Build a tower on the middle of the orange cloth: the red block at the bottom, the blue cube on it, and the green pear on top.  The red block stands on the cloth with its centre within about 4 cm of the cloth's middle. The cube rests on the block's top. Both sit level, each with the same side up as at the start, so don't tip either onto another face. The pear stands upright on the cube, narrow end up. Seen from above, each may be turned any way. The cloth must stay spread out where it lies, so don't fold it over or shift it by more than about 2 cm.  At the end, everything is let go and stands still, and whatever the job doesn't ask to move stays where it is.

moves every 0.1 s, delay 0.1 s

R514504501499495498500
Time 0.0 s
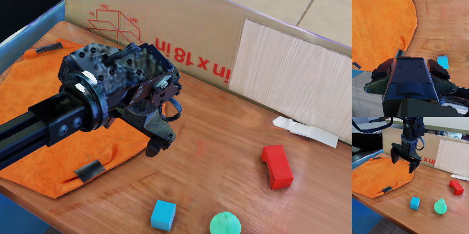C554 R485612324482596523417472548056

R532507502498491495500
R530508502498493497500
R531510500497494497500
R536511501496491495500
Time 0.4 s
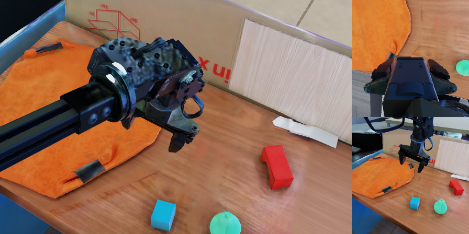C554 R494614326484597520409478535056

R533510501497493496500
R533511500497492497500
R538511499496490496500
R534511499497493497500
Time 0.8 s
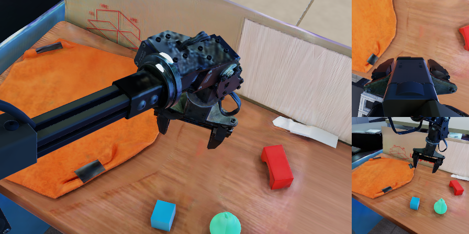C554 R505617327487598514404484523056

R533512499497493496500
R537513500497490495500
R533512500497492496500
R533514498496492497500
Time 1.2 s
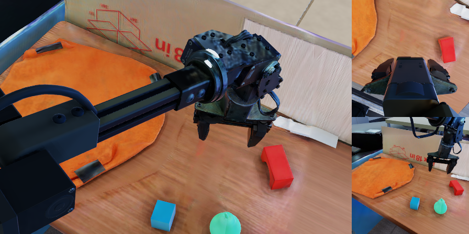C554 R517621328492599509401491509056

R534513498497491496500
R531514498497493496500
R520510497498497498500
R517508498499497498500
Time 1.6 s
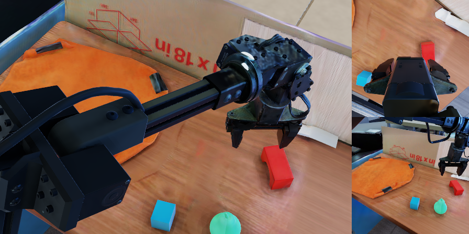C554 R528626330495600505400496496056

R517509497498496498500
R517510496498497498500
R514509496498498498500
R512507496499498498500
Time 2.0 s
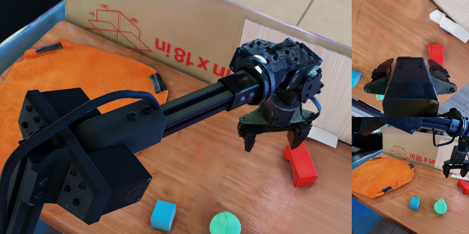C554 R532628330497600503400497491056

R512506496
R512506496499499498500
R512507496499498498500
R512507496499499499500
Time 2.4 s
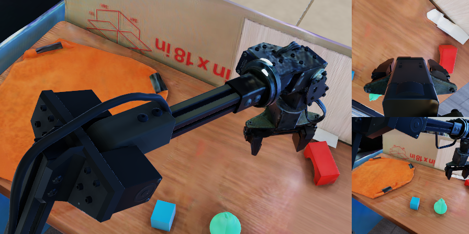C554 R534630330498600502401498486056

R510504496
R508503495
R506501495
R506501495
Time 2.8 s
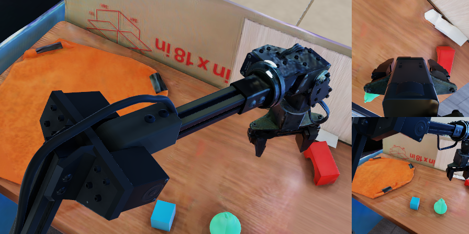C554 R535631330498600501401498485056

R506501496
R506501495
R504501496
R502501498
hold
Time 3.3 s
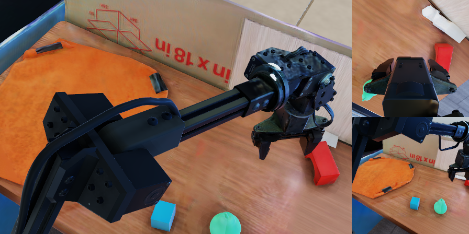C554 R537631329499600501401499486056

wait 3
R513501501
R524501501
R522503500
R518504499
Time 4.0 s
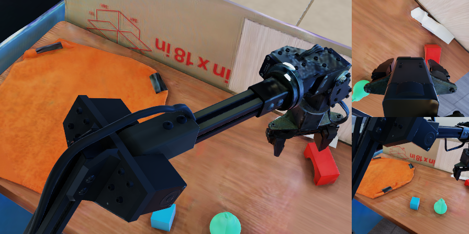C554 R544631330500600502401501486056

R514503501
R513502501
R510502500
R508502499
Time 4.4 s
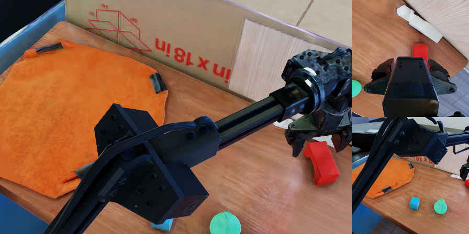C554 R550632330500600502401501486056

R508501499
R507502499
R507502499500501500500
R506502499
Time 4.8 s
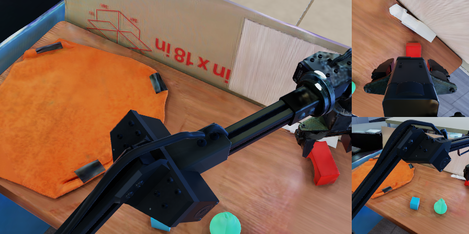C554 R553632331501600502401501486056

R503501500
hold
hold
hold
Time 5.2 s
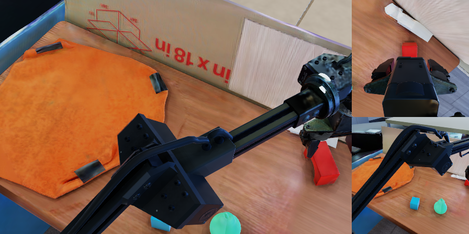C554 R554632331501600502401501486056

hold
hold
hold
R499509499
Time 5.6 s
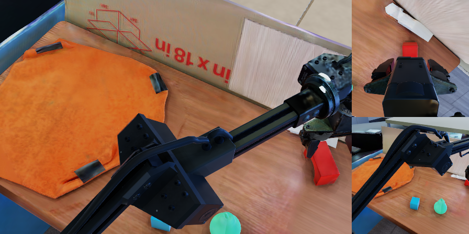C554 R554632330501600502401501486056

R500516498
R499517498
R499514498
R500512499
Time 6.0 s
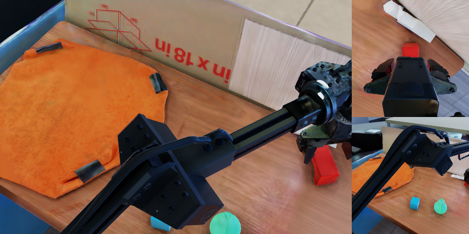C554 R553637330500600502401501487056

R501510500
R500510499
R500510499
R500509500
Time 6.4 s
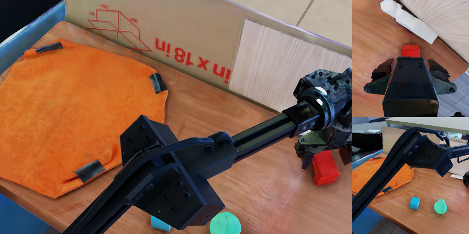C554 R553640330501600502401501487056

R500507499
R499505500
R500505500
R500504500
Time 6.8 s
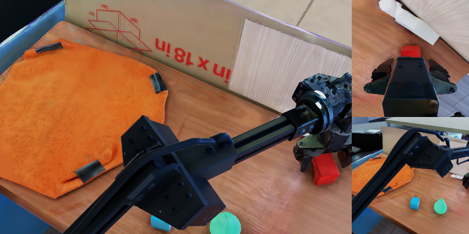C554 R553642330500600502401501487056

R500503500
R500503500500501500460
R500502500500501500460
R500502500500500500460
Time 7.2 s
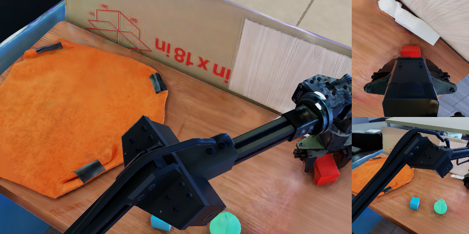C554 R553642330500600502401501487036

R500501500500500500472
R501501499500500500472
R500501500500500500472
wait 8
R496487501
R492474502
R479477506500501501490
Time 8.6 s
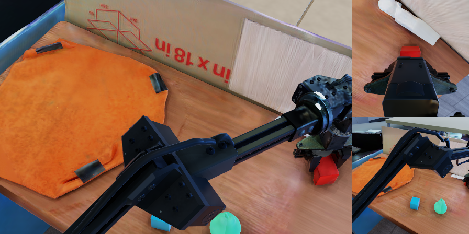C554 R553642330500600501401500487029

R469478511500501499490
R466481512500502499490
R462485517
R462487517501500499490
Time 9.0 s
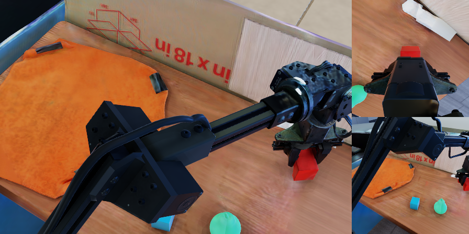C554 R541636331498600499400498491029

R462488515
R474490511
R474491512501500499490
R468492513
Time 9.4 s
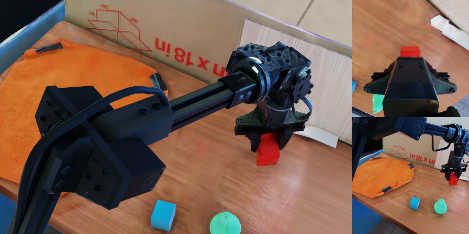C554 R531634334498600499400498492029

R462492514501500499490
R473492513
R473492512501500499490
R468493512
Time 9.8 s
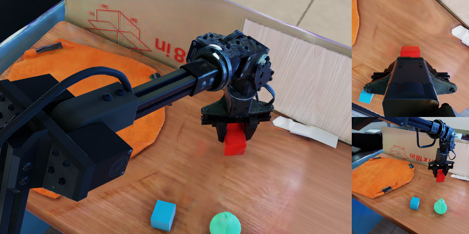C554 R519633337498600499400498494029

R462492514501500499490
R472493512
R473493510502499499490
R467495511501501499490
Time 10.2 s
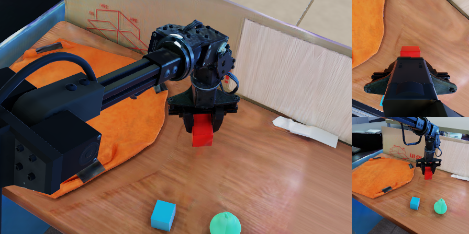C554 R508633341498600499400498495029

R462494513501501499490
R471495512
R473495510
R467496511501501500490
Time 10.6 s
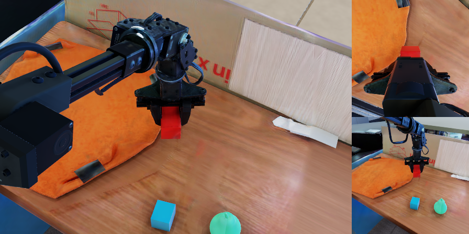C554 R496632344499600499400499499029

R461495512
R471495510
R472496510502500499490
R466497511
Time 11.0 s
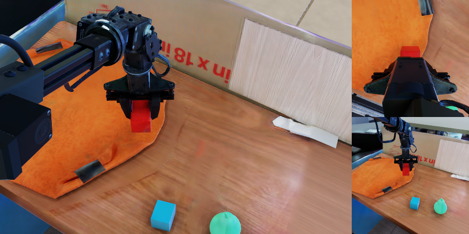C554 R485632347499600499400499501029

R459498512501499500490
R471497509
R472498508501500500490
R468500510
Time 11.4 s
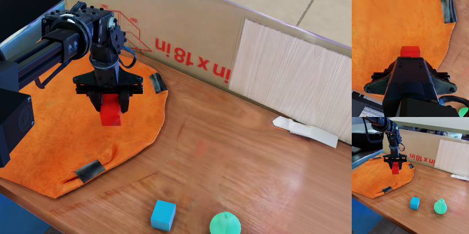C554 R474633350499600499400499503029

R464500511
R470500508500499500490
R478504506
R482508505
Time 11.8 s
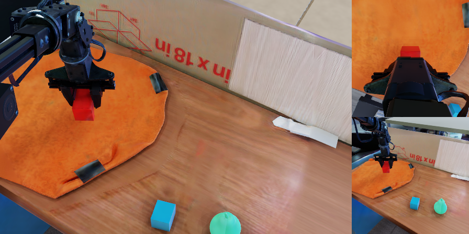C554 R464633353499600500400499503029

R484509505
R486506504
R488504503501500500490
R489503503
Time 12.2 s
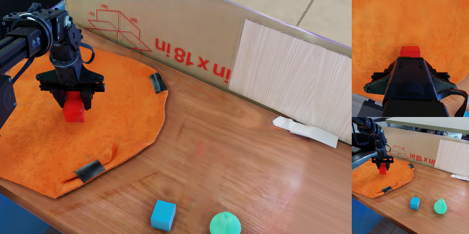C554 R459636355499600501400499503029

R489504503
R490505502
R490504502
R491503502500501500490
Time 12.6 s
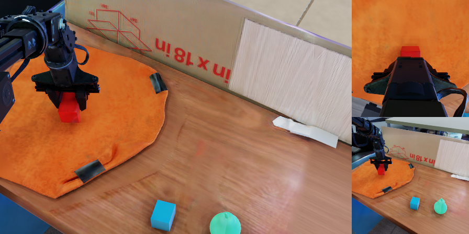C554 R457638356499600501400499503029

R493501501
R495500501
R495498501
R495498501
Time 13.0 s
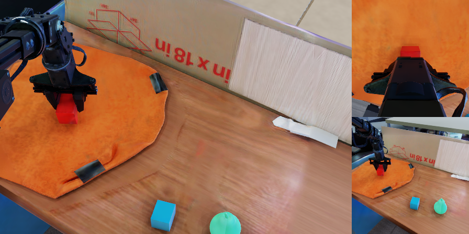C554 R456639356499600501400499504029

R495498501
R497498501
R498499500
hold
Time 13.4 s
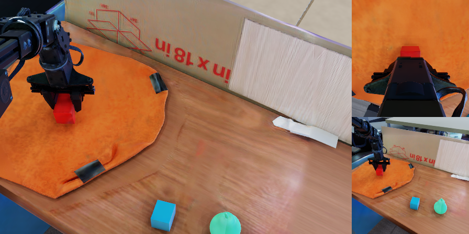C554 R455639356499600501400499504029

hold
R500502500
R500505500
R499507500
R500508500
R500507499
R500504499
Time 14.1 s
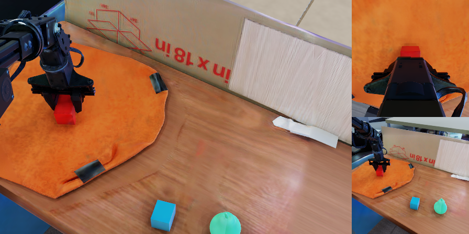C554 R455641356499600501400499504029

R500502499499499500519
R500501499499499500519
R500502499499500500516
hold
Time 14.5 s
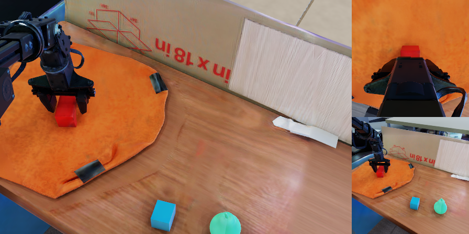C554 R455641356499600501400499504045

hold
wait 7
R500483500501500500510
R500467500500499500510
R509469490500502500506
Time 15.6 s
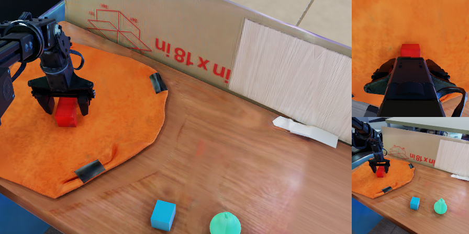C554 R455638354499600497400499504054

R518474483503504500500
R521482479502504500500
R525489475501504500500
R527491473501505500500
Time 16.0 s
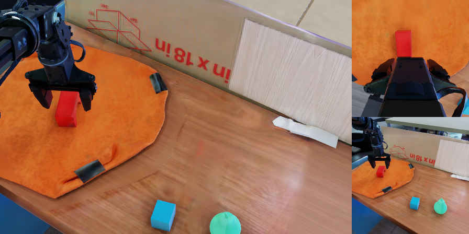C554 R459631349499600500400499507054

R526492473501505500500
R526493473501505500500
R526495473501504500500
R526495474501505500500
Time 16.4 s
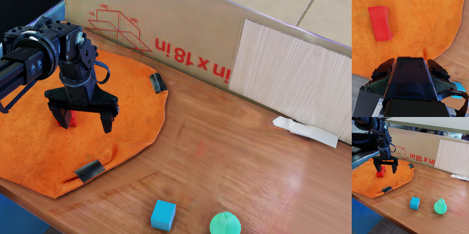C554 R470629336499600498401499513054

R527496473502506500500
R526497472502505500500
R525497472501505499500
R525499473501505499500
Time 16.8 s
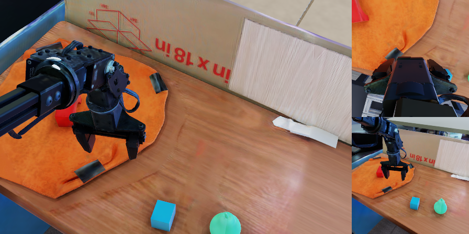C554 R479628326499600499402499519054

R526500473501505500500
R523500475501505500500
R516499483502504499500
R512502486501503499500
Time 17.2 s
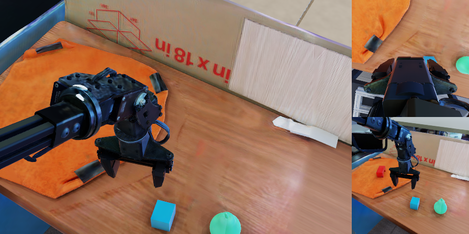C554 R487629317499600499403499524054

R512504487501502500500
R512504487501503500500
R510503490501503499500
R507503492
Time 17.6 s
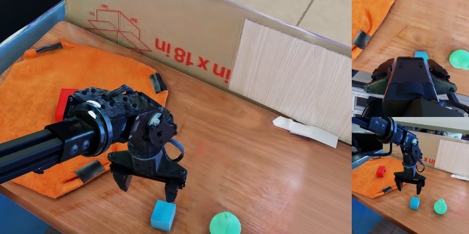C554 R491630313499600500404500527054

R507503493
R506503492501502500500
R506502493
R506502493
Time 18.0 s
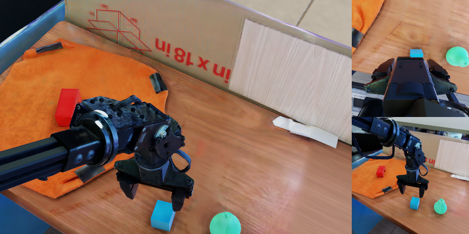C554 R493631311500600500404500528054

R505502494
R503501496
R503500498
R502500498
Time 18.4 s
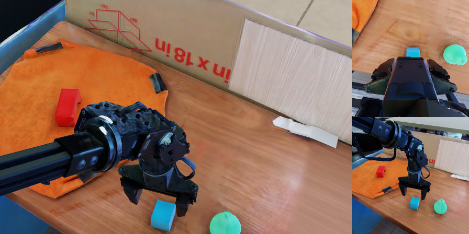C554 R494632310500600500404500528054

R502500498
R502499498
R502499498
R501500499
hold
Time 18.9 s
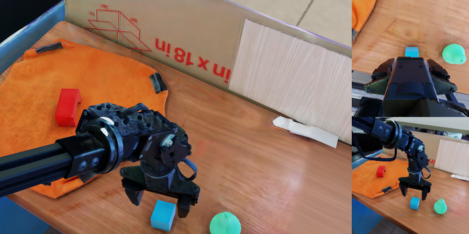C554 R494632309501600501404500528054

hold
hold
R500508499
R500515499
R500516498
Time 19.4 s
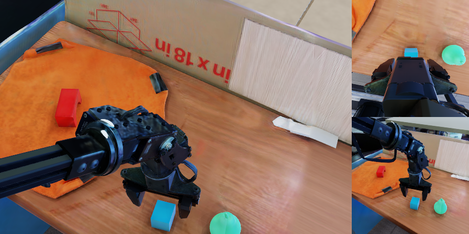C554 R495633309502600502404501528054

R499514499
R499511499
R499510499
R500509500
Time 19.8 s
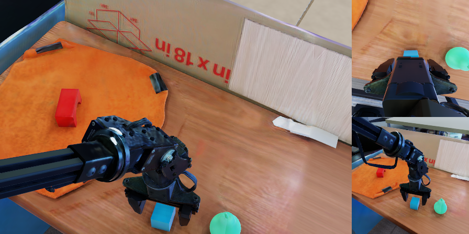C554 R495639309502600501404501528054

R500508500
R499508500
R499507500
R499506500
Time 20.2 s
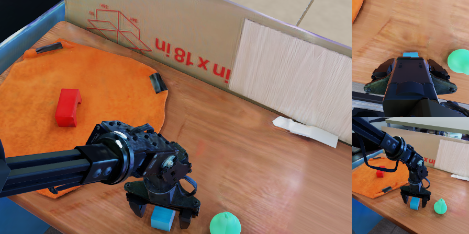C554 R495641309501600501404501528054

R499503500
hold
R500501500499501501460
R500501500499501501460
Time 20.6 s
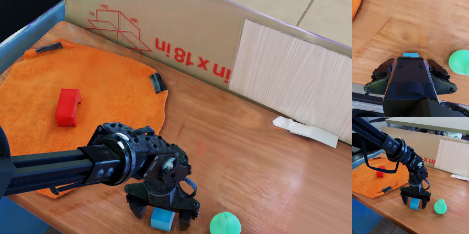C554 R495642309501600501404501528042

R500500500500500500460
R500500500500501500475
R500500500500501500475
R500500500500500500475
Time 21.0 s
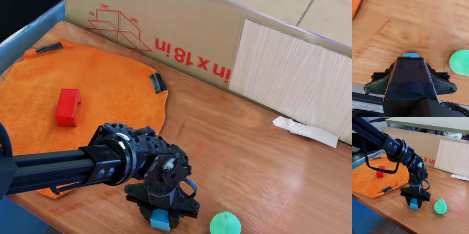C554 R495642309501600501404501528026

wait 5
R499486502
R498471503
R488466516501496500490
R480465530502494498490
R474476534501493499490
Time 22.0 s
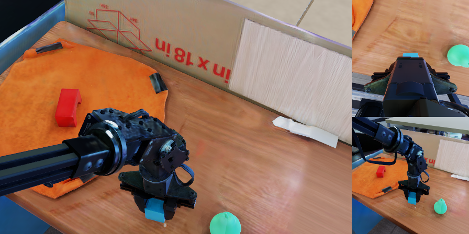C554 R492634311499600499404499527026

R476483532501494499490
R476487530501494499490
R484492519501495499490
R483495519500496500490
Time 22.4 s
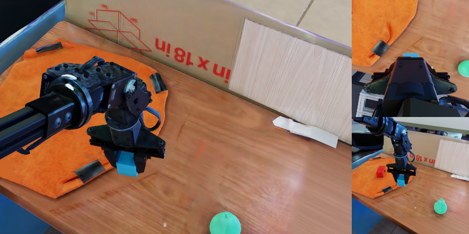C554 R482626324500600501402500519026

R479495524500497500490
R474494530500494500490
R483496519499496500490
R484498519500496500490
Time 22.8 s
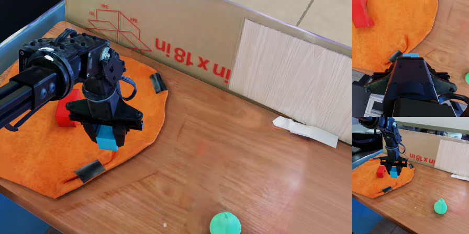C554 R475624332500600501401499516026

R479498524500496500490
R473498529499494500490
R482499519499496500490
R482501519500496500490
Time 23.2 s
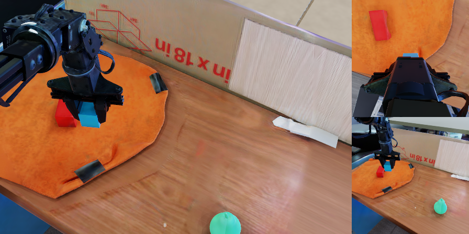C554 R468624341499600501401499511026

R478502523500496500490
R476503525500495500490
R481502519499496499490
R487507514
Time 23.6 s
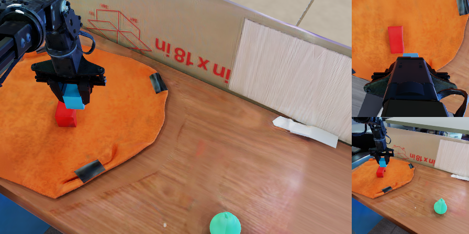C554 R461624350499600501400499507026

R488510511500498500490
R490511509
R491508508500498500490
R493506507
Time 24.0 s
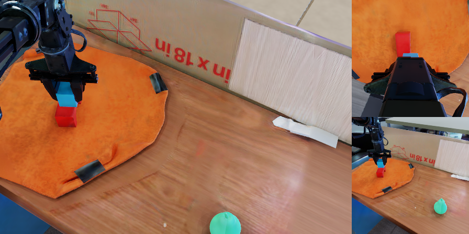C554 R458628352499600499400499506026

R493505506
R493505506501498500490
R494505506
R493505506
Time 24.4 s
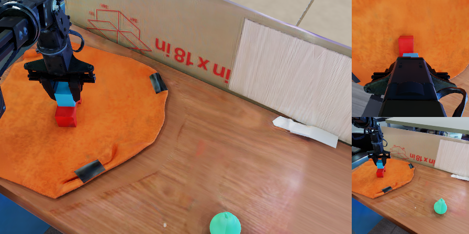C554 R457630354499600499400499505026

R494504505
R496501503
R497499503
R497500502
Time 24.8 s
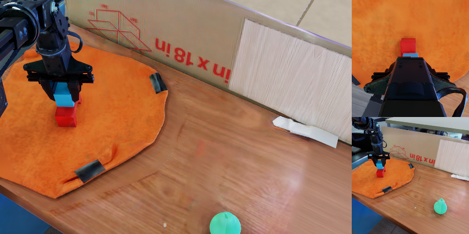C554 R456631355499600499400499504026

R497500502
R497500502
R497499501
hold
hold
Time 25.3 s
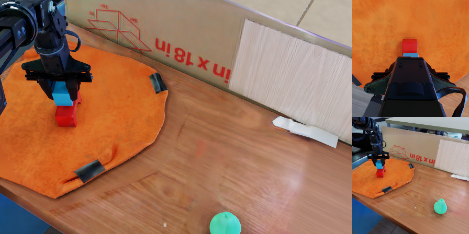C554 R456631355499600499400499504026

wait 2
R500502498
R500505497
R500506497
R500507496
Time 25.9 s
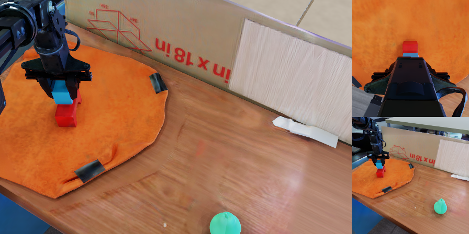C554 R456632356499600501400499504026

R500507497
R500508497
R500505498
R500503498
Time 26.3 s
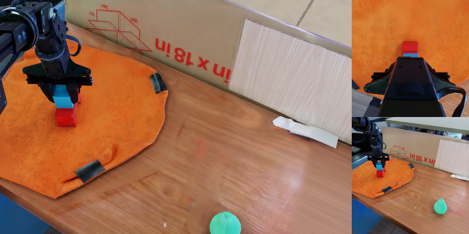C554 R455634356499600501400499503026

R500502498499499500522
R500501498499499500522
R500501498499500500519
R500501498
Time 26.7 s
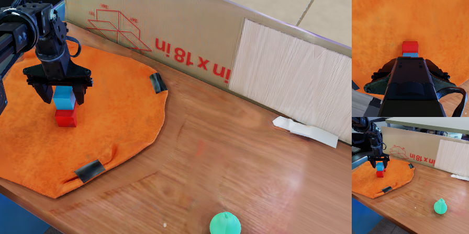C554 R455634356499600501400499503046

hold
R500502498
R500501499
hold
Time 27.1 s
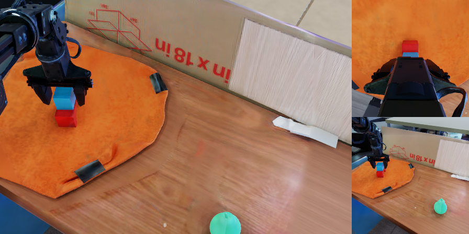C554 R455634355499600501400499503047

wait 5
R500482500501500500509
R500464499501500500509
R512469491503505499505
R522477484506510498500
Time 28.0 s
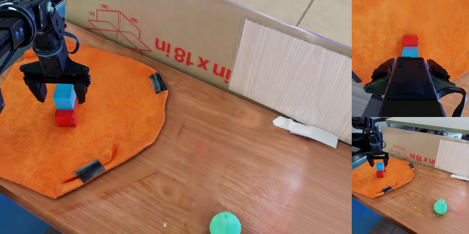C554 R455627354499600501400499504054

R528486477505513497500
R532491476505514497500
R533493476505513498500
R532494474505513498500
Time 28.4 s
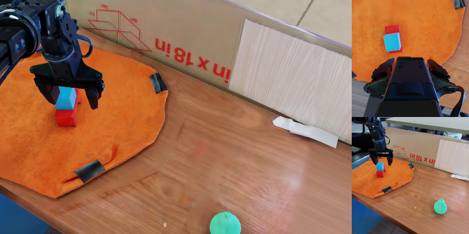C554 R465624344502600505402501519054

R522496484503509498500
R522496484503509498500
R526498479504511497500
R531496474505513497500
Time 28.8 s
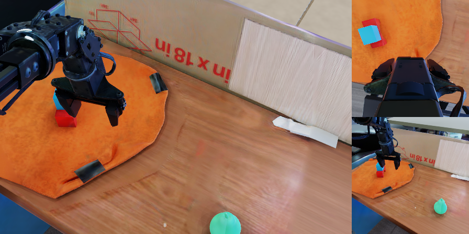C554 R474623337506599509405503531054

R521497483503509498500
R521497483504509498500
R526499478504511498500
R531498473505513498500
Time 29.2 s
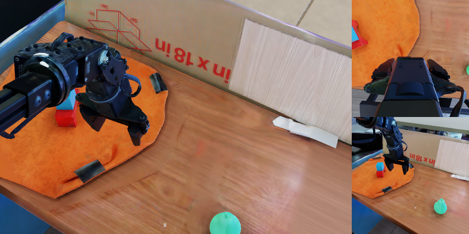C554 R482623331509599512410503543054

R520498483503508498500
R521499482503509498500
R525500478504510498500
R530500472504513497500
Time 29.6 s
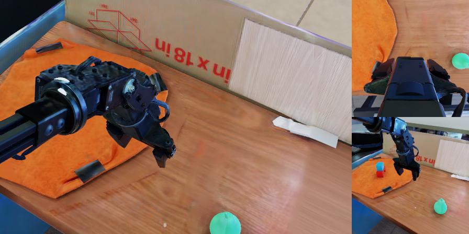C554 R492623322514598515417503555054

R519499483503508498500
R519501483503508498500
R525502478505510498500
R528502474504512498500
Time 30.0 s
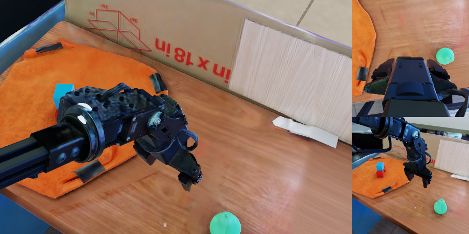C554 R501624315518597517424502565054

R519501481503509498500
R514503486503507498500
R513505487502507499500
R513505486502506499500
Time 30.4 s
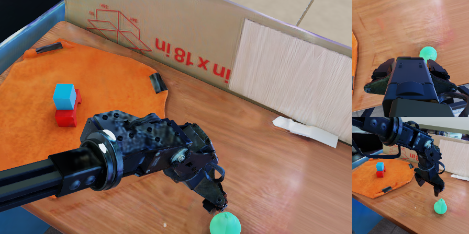C554 R507624310522596519430502572054

R511504488502505499500
R509505490501505500500
R507504492501504500500
R507503493501503499500
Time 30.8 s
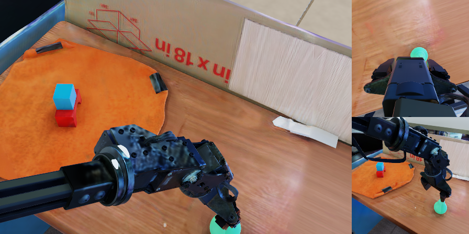C554 R511626306525595520435501576054

R507504492500503499500
R506504492501504500500
R506503493501503500500
R504502494
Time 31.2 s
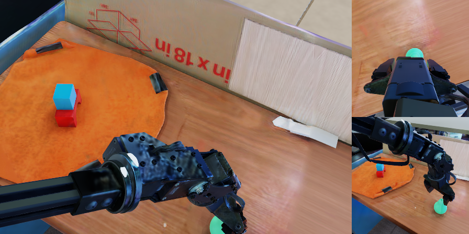C554 R513627304526594520438500578054

R502501497
R502501498
R501500498
R501501497
R502500497
R501500498
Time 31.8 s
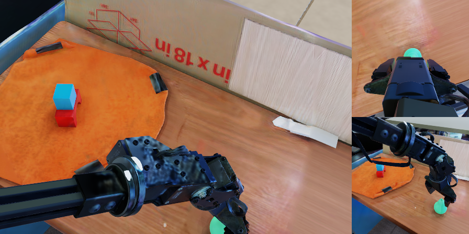C554 R514627304526594520438500579054

hold
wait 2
R502510500
R504517501
R503519501
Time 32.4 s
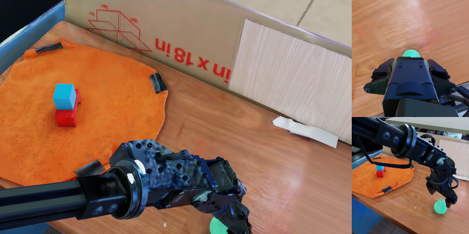C554 R515630304527594521438500579054

R501516500
R501513500
R500511499
R500509500
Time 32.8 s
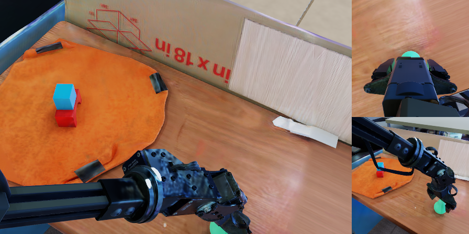C554 R516635304526594520438500579054

R500509500
R499508500
R500506500
R500505500
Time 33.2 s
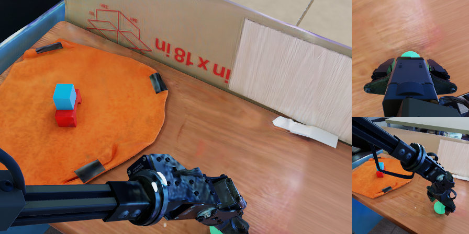C554 R516638304526594520438500579054

R500504500
R499503500
hold
R500501501500500500460
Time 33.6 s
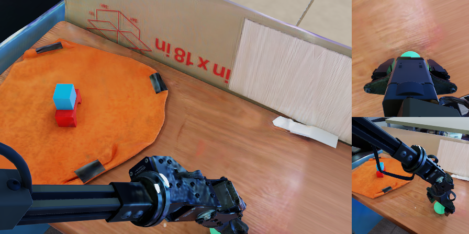C554 R516639304526594520438500579054

R500501500500500500460
R500501500500500500460
R500500500500500500465
R500500500500500500466
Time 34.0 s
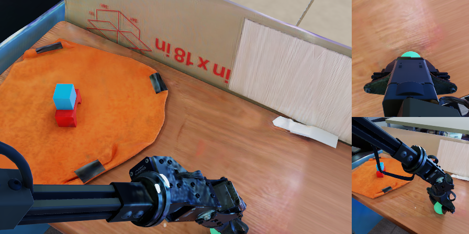C554 R516639304526594520438500579035

R500500500500500500466
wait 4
R499486501500499500490
R498473501500497500490
R489464511500492499490
R481458522501488497490
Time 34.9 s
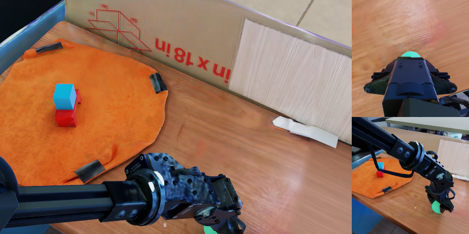C554 R513633304522595520437499577035

R477466526501487498490
R475475528502488498490
R475481526501489498490
R474483526501489498490
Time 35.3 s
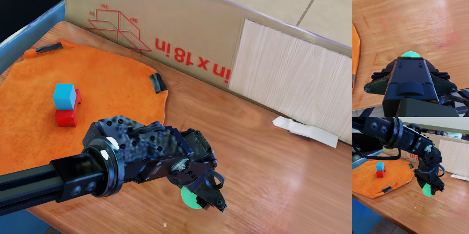C554 R505625312520595524425499566035

R473484526501489499490
R472485527501488499490
R472486527501489498490
R471488527501489499490
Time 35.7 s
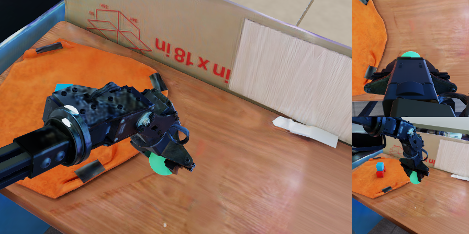C554 R494620322516595526416499555035

R471489527501488499490
R471489527501489499490
R470491527501489500490
R470492526501489500490
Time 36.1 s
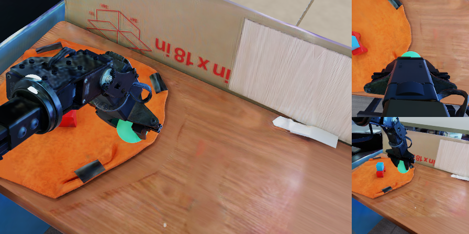C554 R482615333512594531408499539035

R470495526500489499490
R469496526500489499490
R468497526500489500490
R470498526500489500490
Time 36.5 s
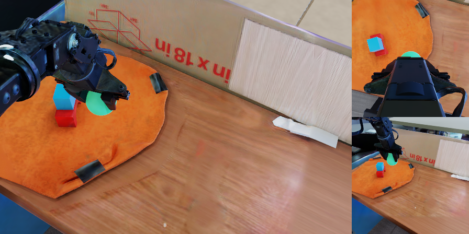C554 R471614343508594532403499526035

R471500525500489500490
R474500522500491499490
R479500516500494500490
R484504511500495500490
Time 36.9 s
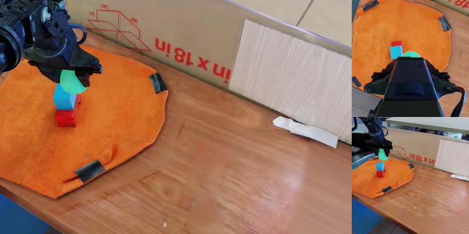C554 R462615351504594533401499513035

R487507509500496500490
R489507509500496500490
R490505508501496500490
R491503507501497500490
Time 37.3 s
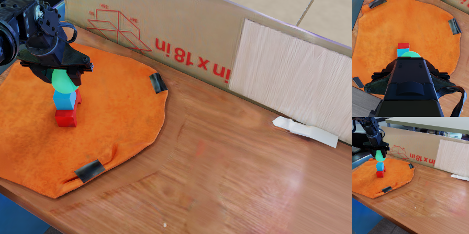C554 R459618353503595531400499510034

R492503506
R492503507501497500490
R492502507502497500490
R492502507502497499490
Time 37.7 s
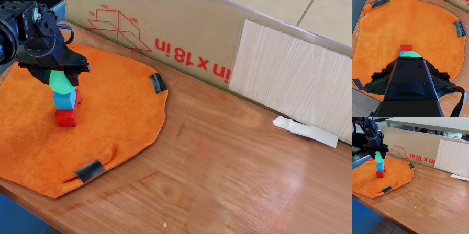C554 R457621355502595531400500507034

R493500505501497499490
R495499503
R496497503
R497497502
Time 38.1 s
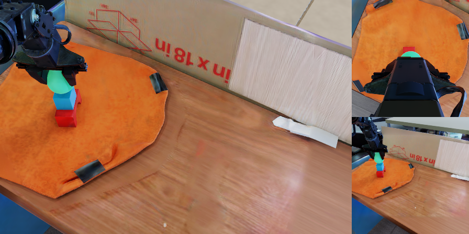C554 R456621356501595531400500506034

R497497502
R496497502
R497498502
R499498501
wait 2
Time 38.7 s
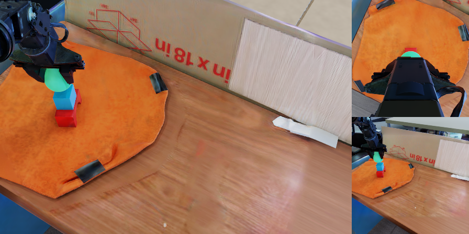C554 R455621356501595532400500505034

hold
R500503499
R501505498
R502506497
R502508497
R501509497
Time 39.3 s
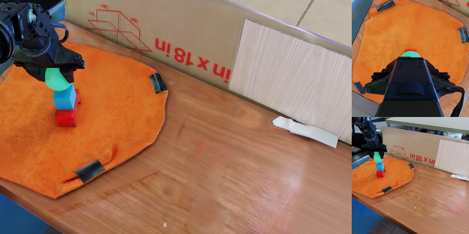C554 R455622356501594534400500505034

R501510498
R501507499
R501505498
R501502498499500501522
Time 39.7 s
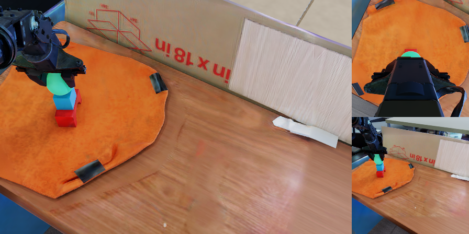C554 R455624356501594534400500505034

R501502498499500501522
R502502498499501500518
R501502498
R501502499
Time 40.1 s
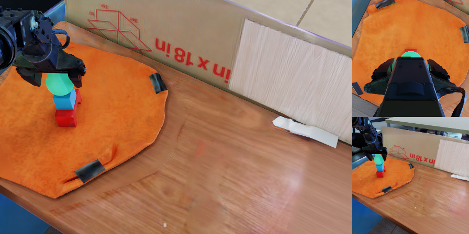C554 R455624356501594534400500504054

R501501499
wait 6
R500490497
R501479495
R500468489
R499458485
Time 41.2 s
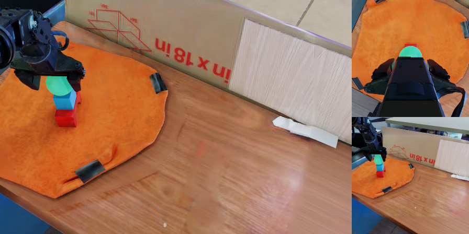C554 R455620353501596529400500504054

R499454479504500500500
R499457472503500500500
R499473482
R499488495
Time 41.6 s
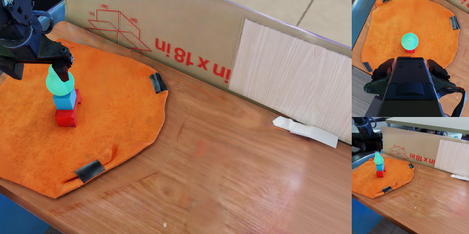C554 R455606345501595532400500504054

R499497499
hold
hold
hold
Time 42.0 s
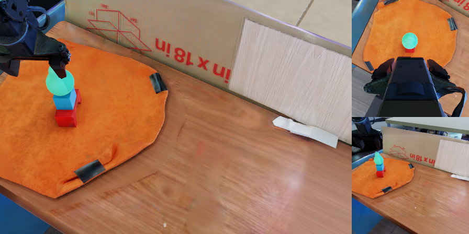C554 R455604344501594534400500504054

hold
hold
hold
hold
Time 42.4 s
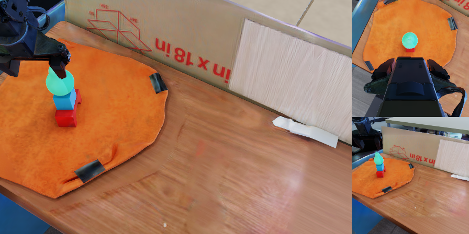C554 R455604344501594533400500504054

hold
hold
hold
hold
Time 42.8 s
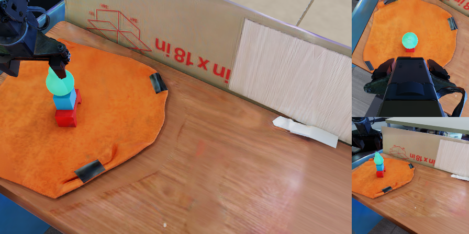C554 R455604344501594533400500504054

done
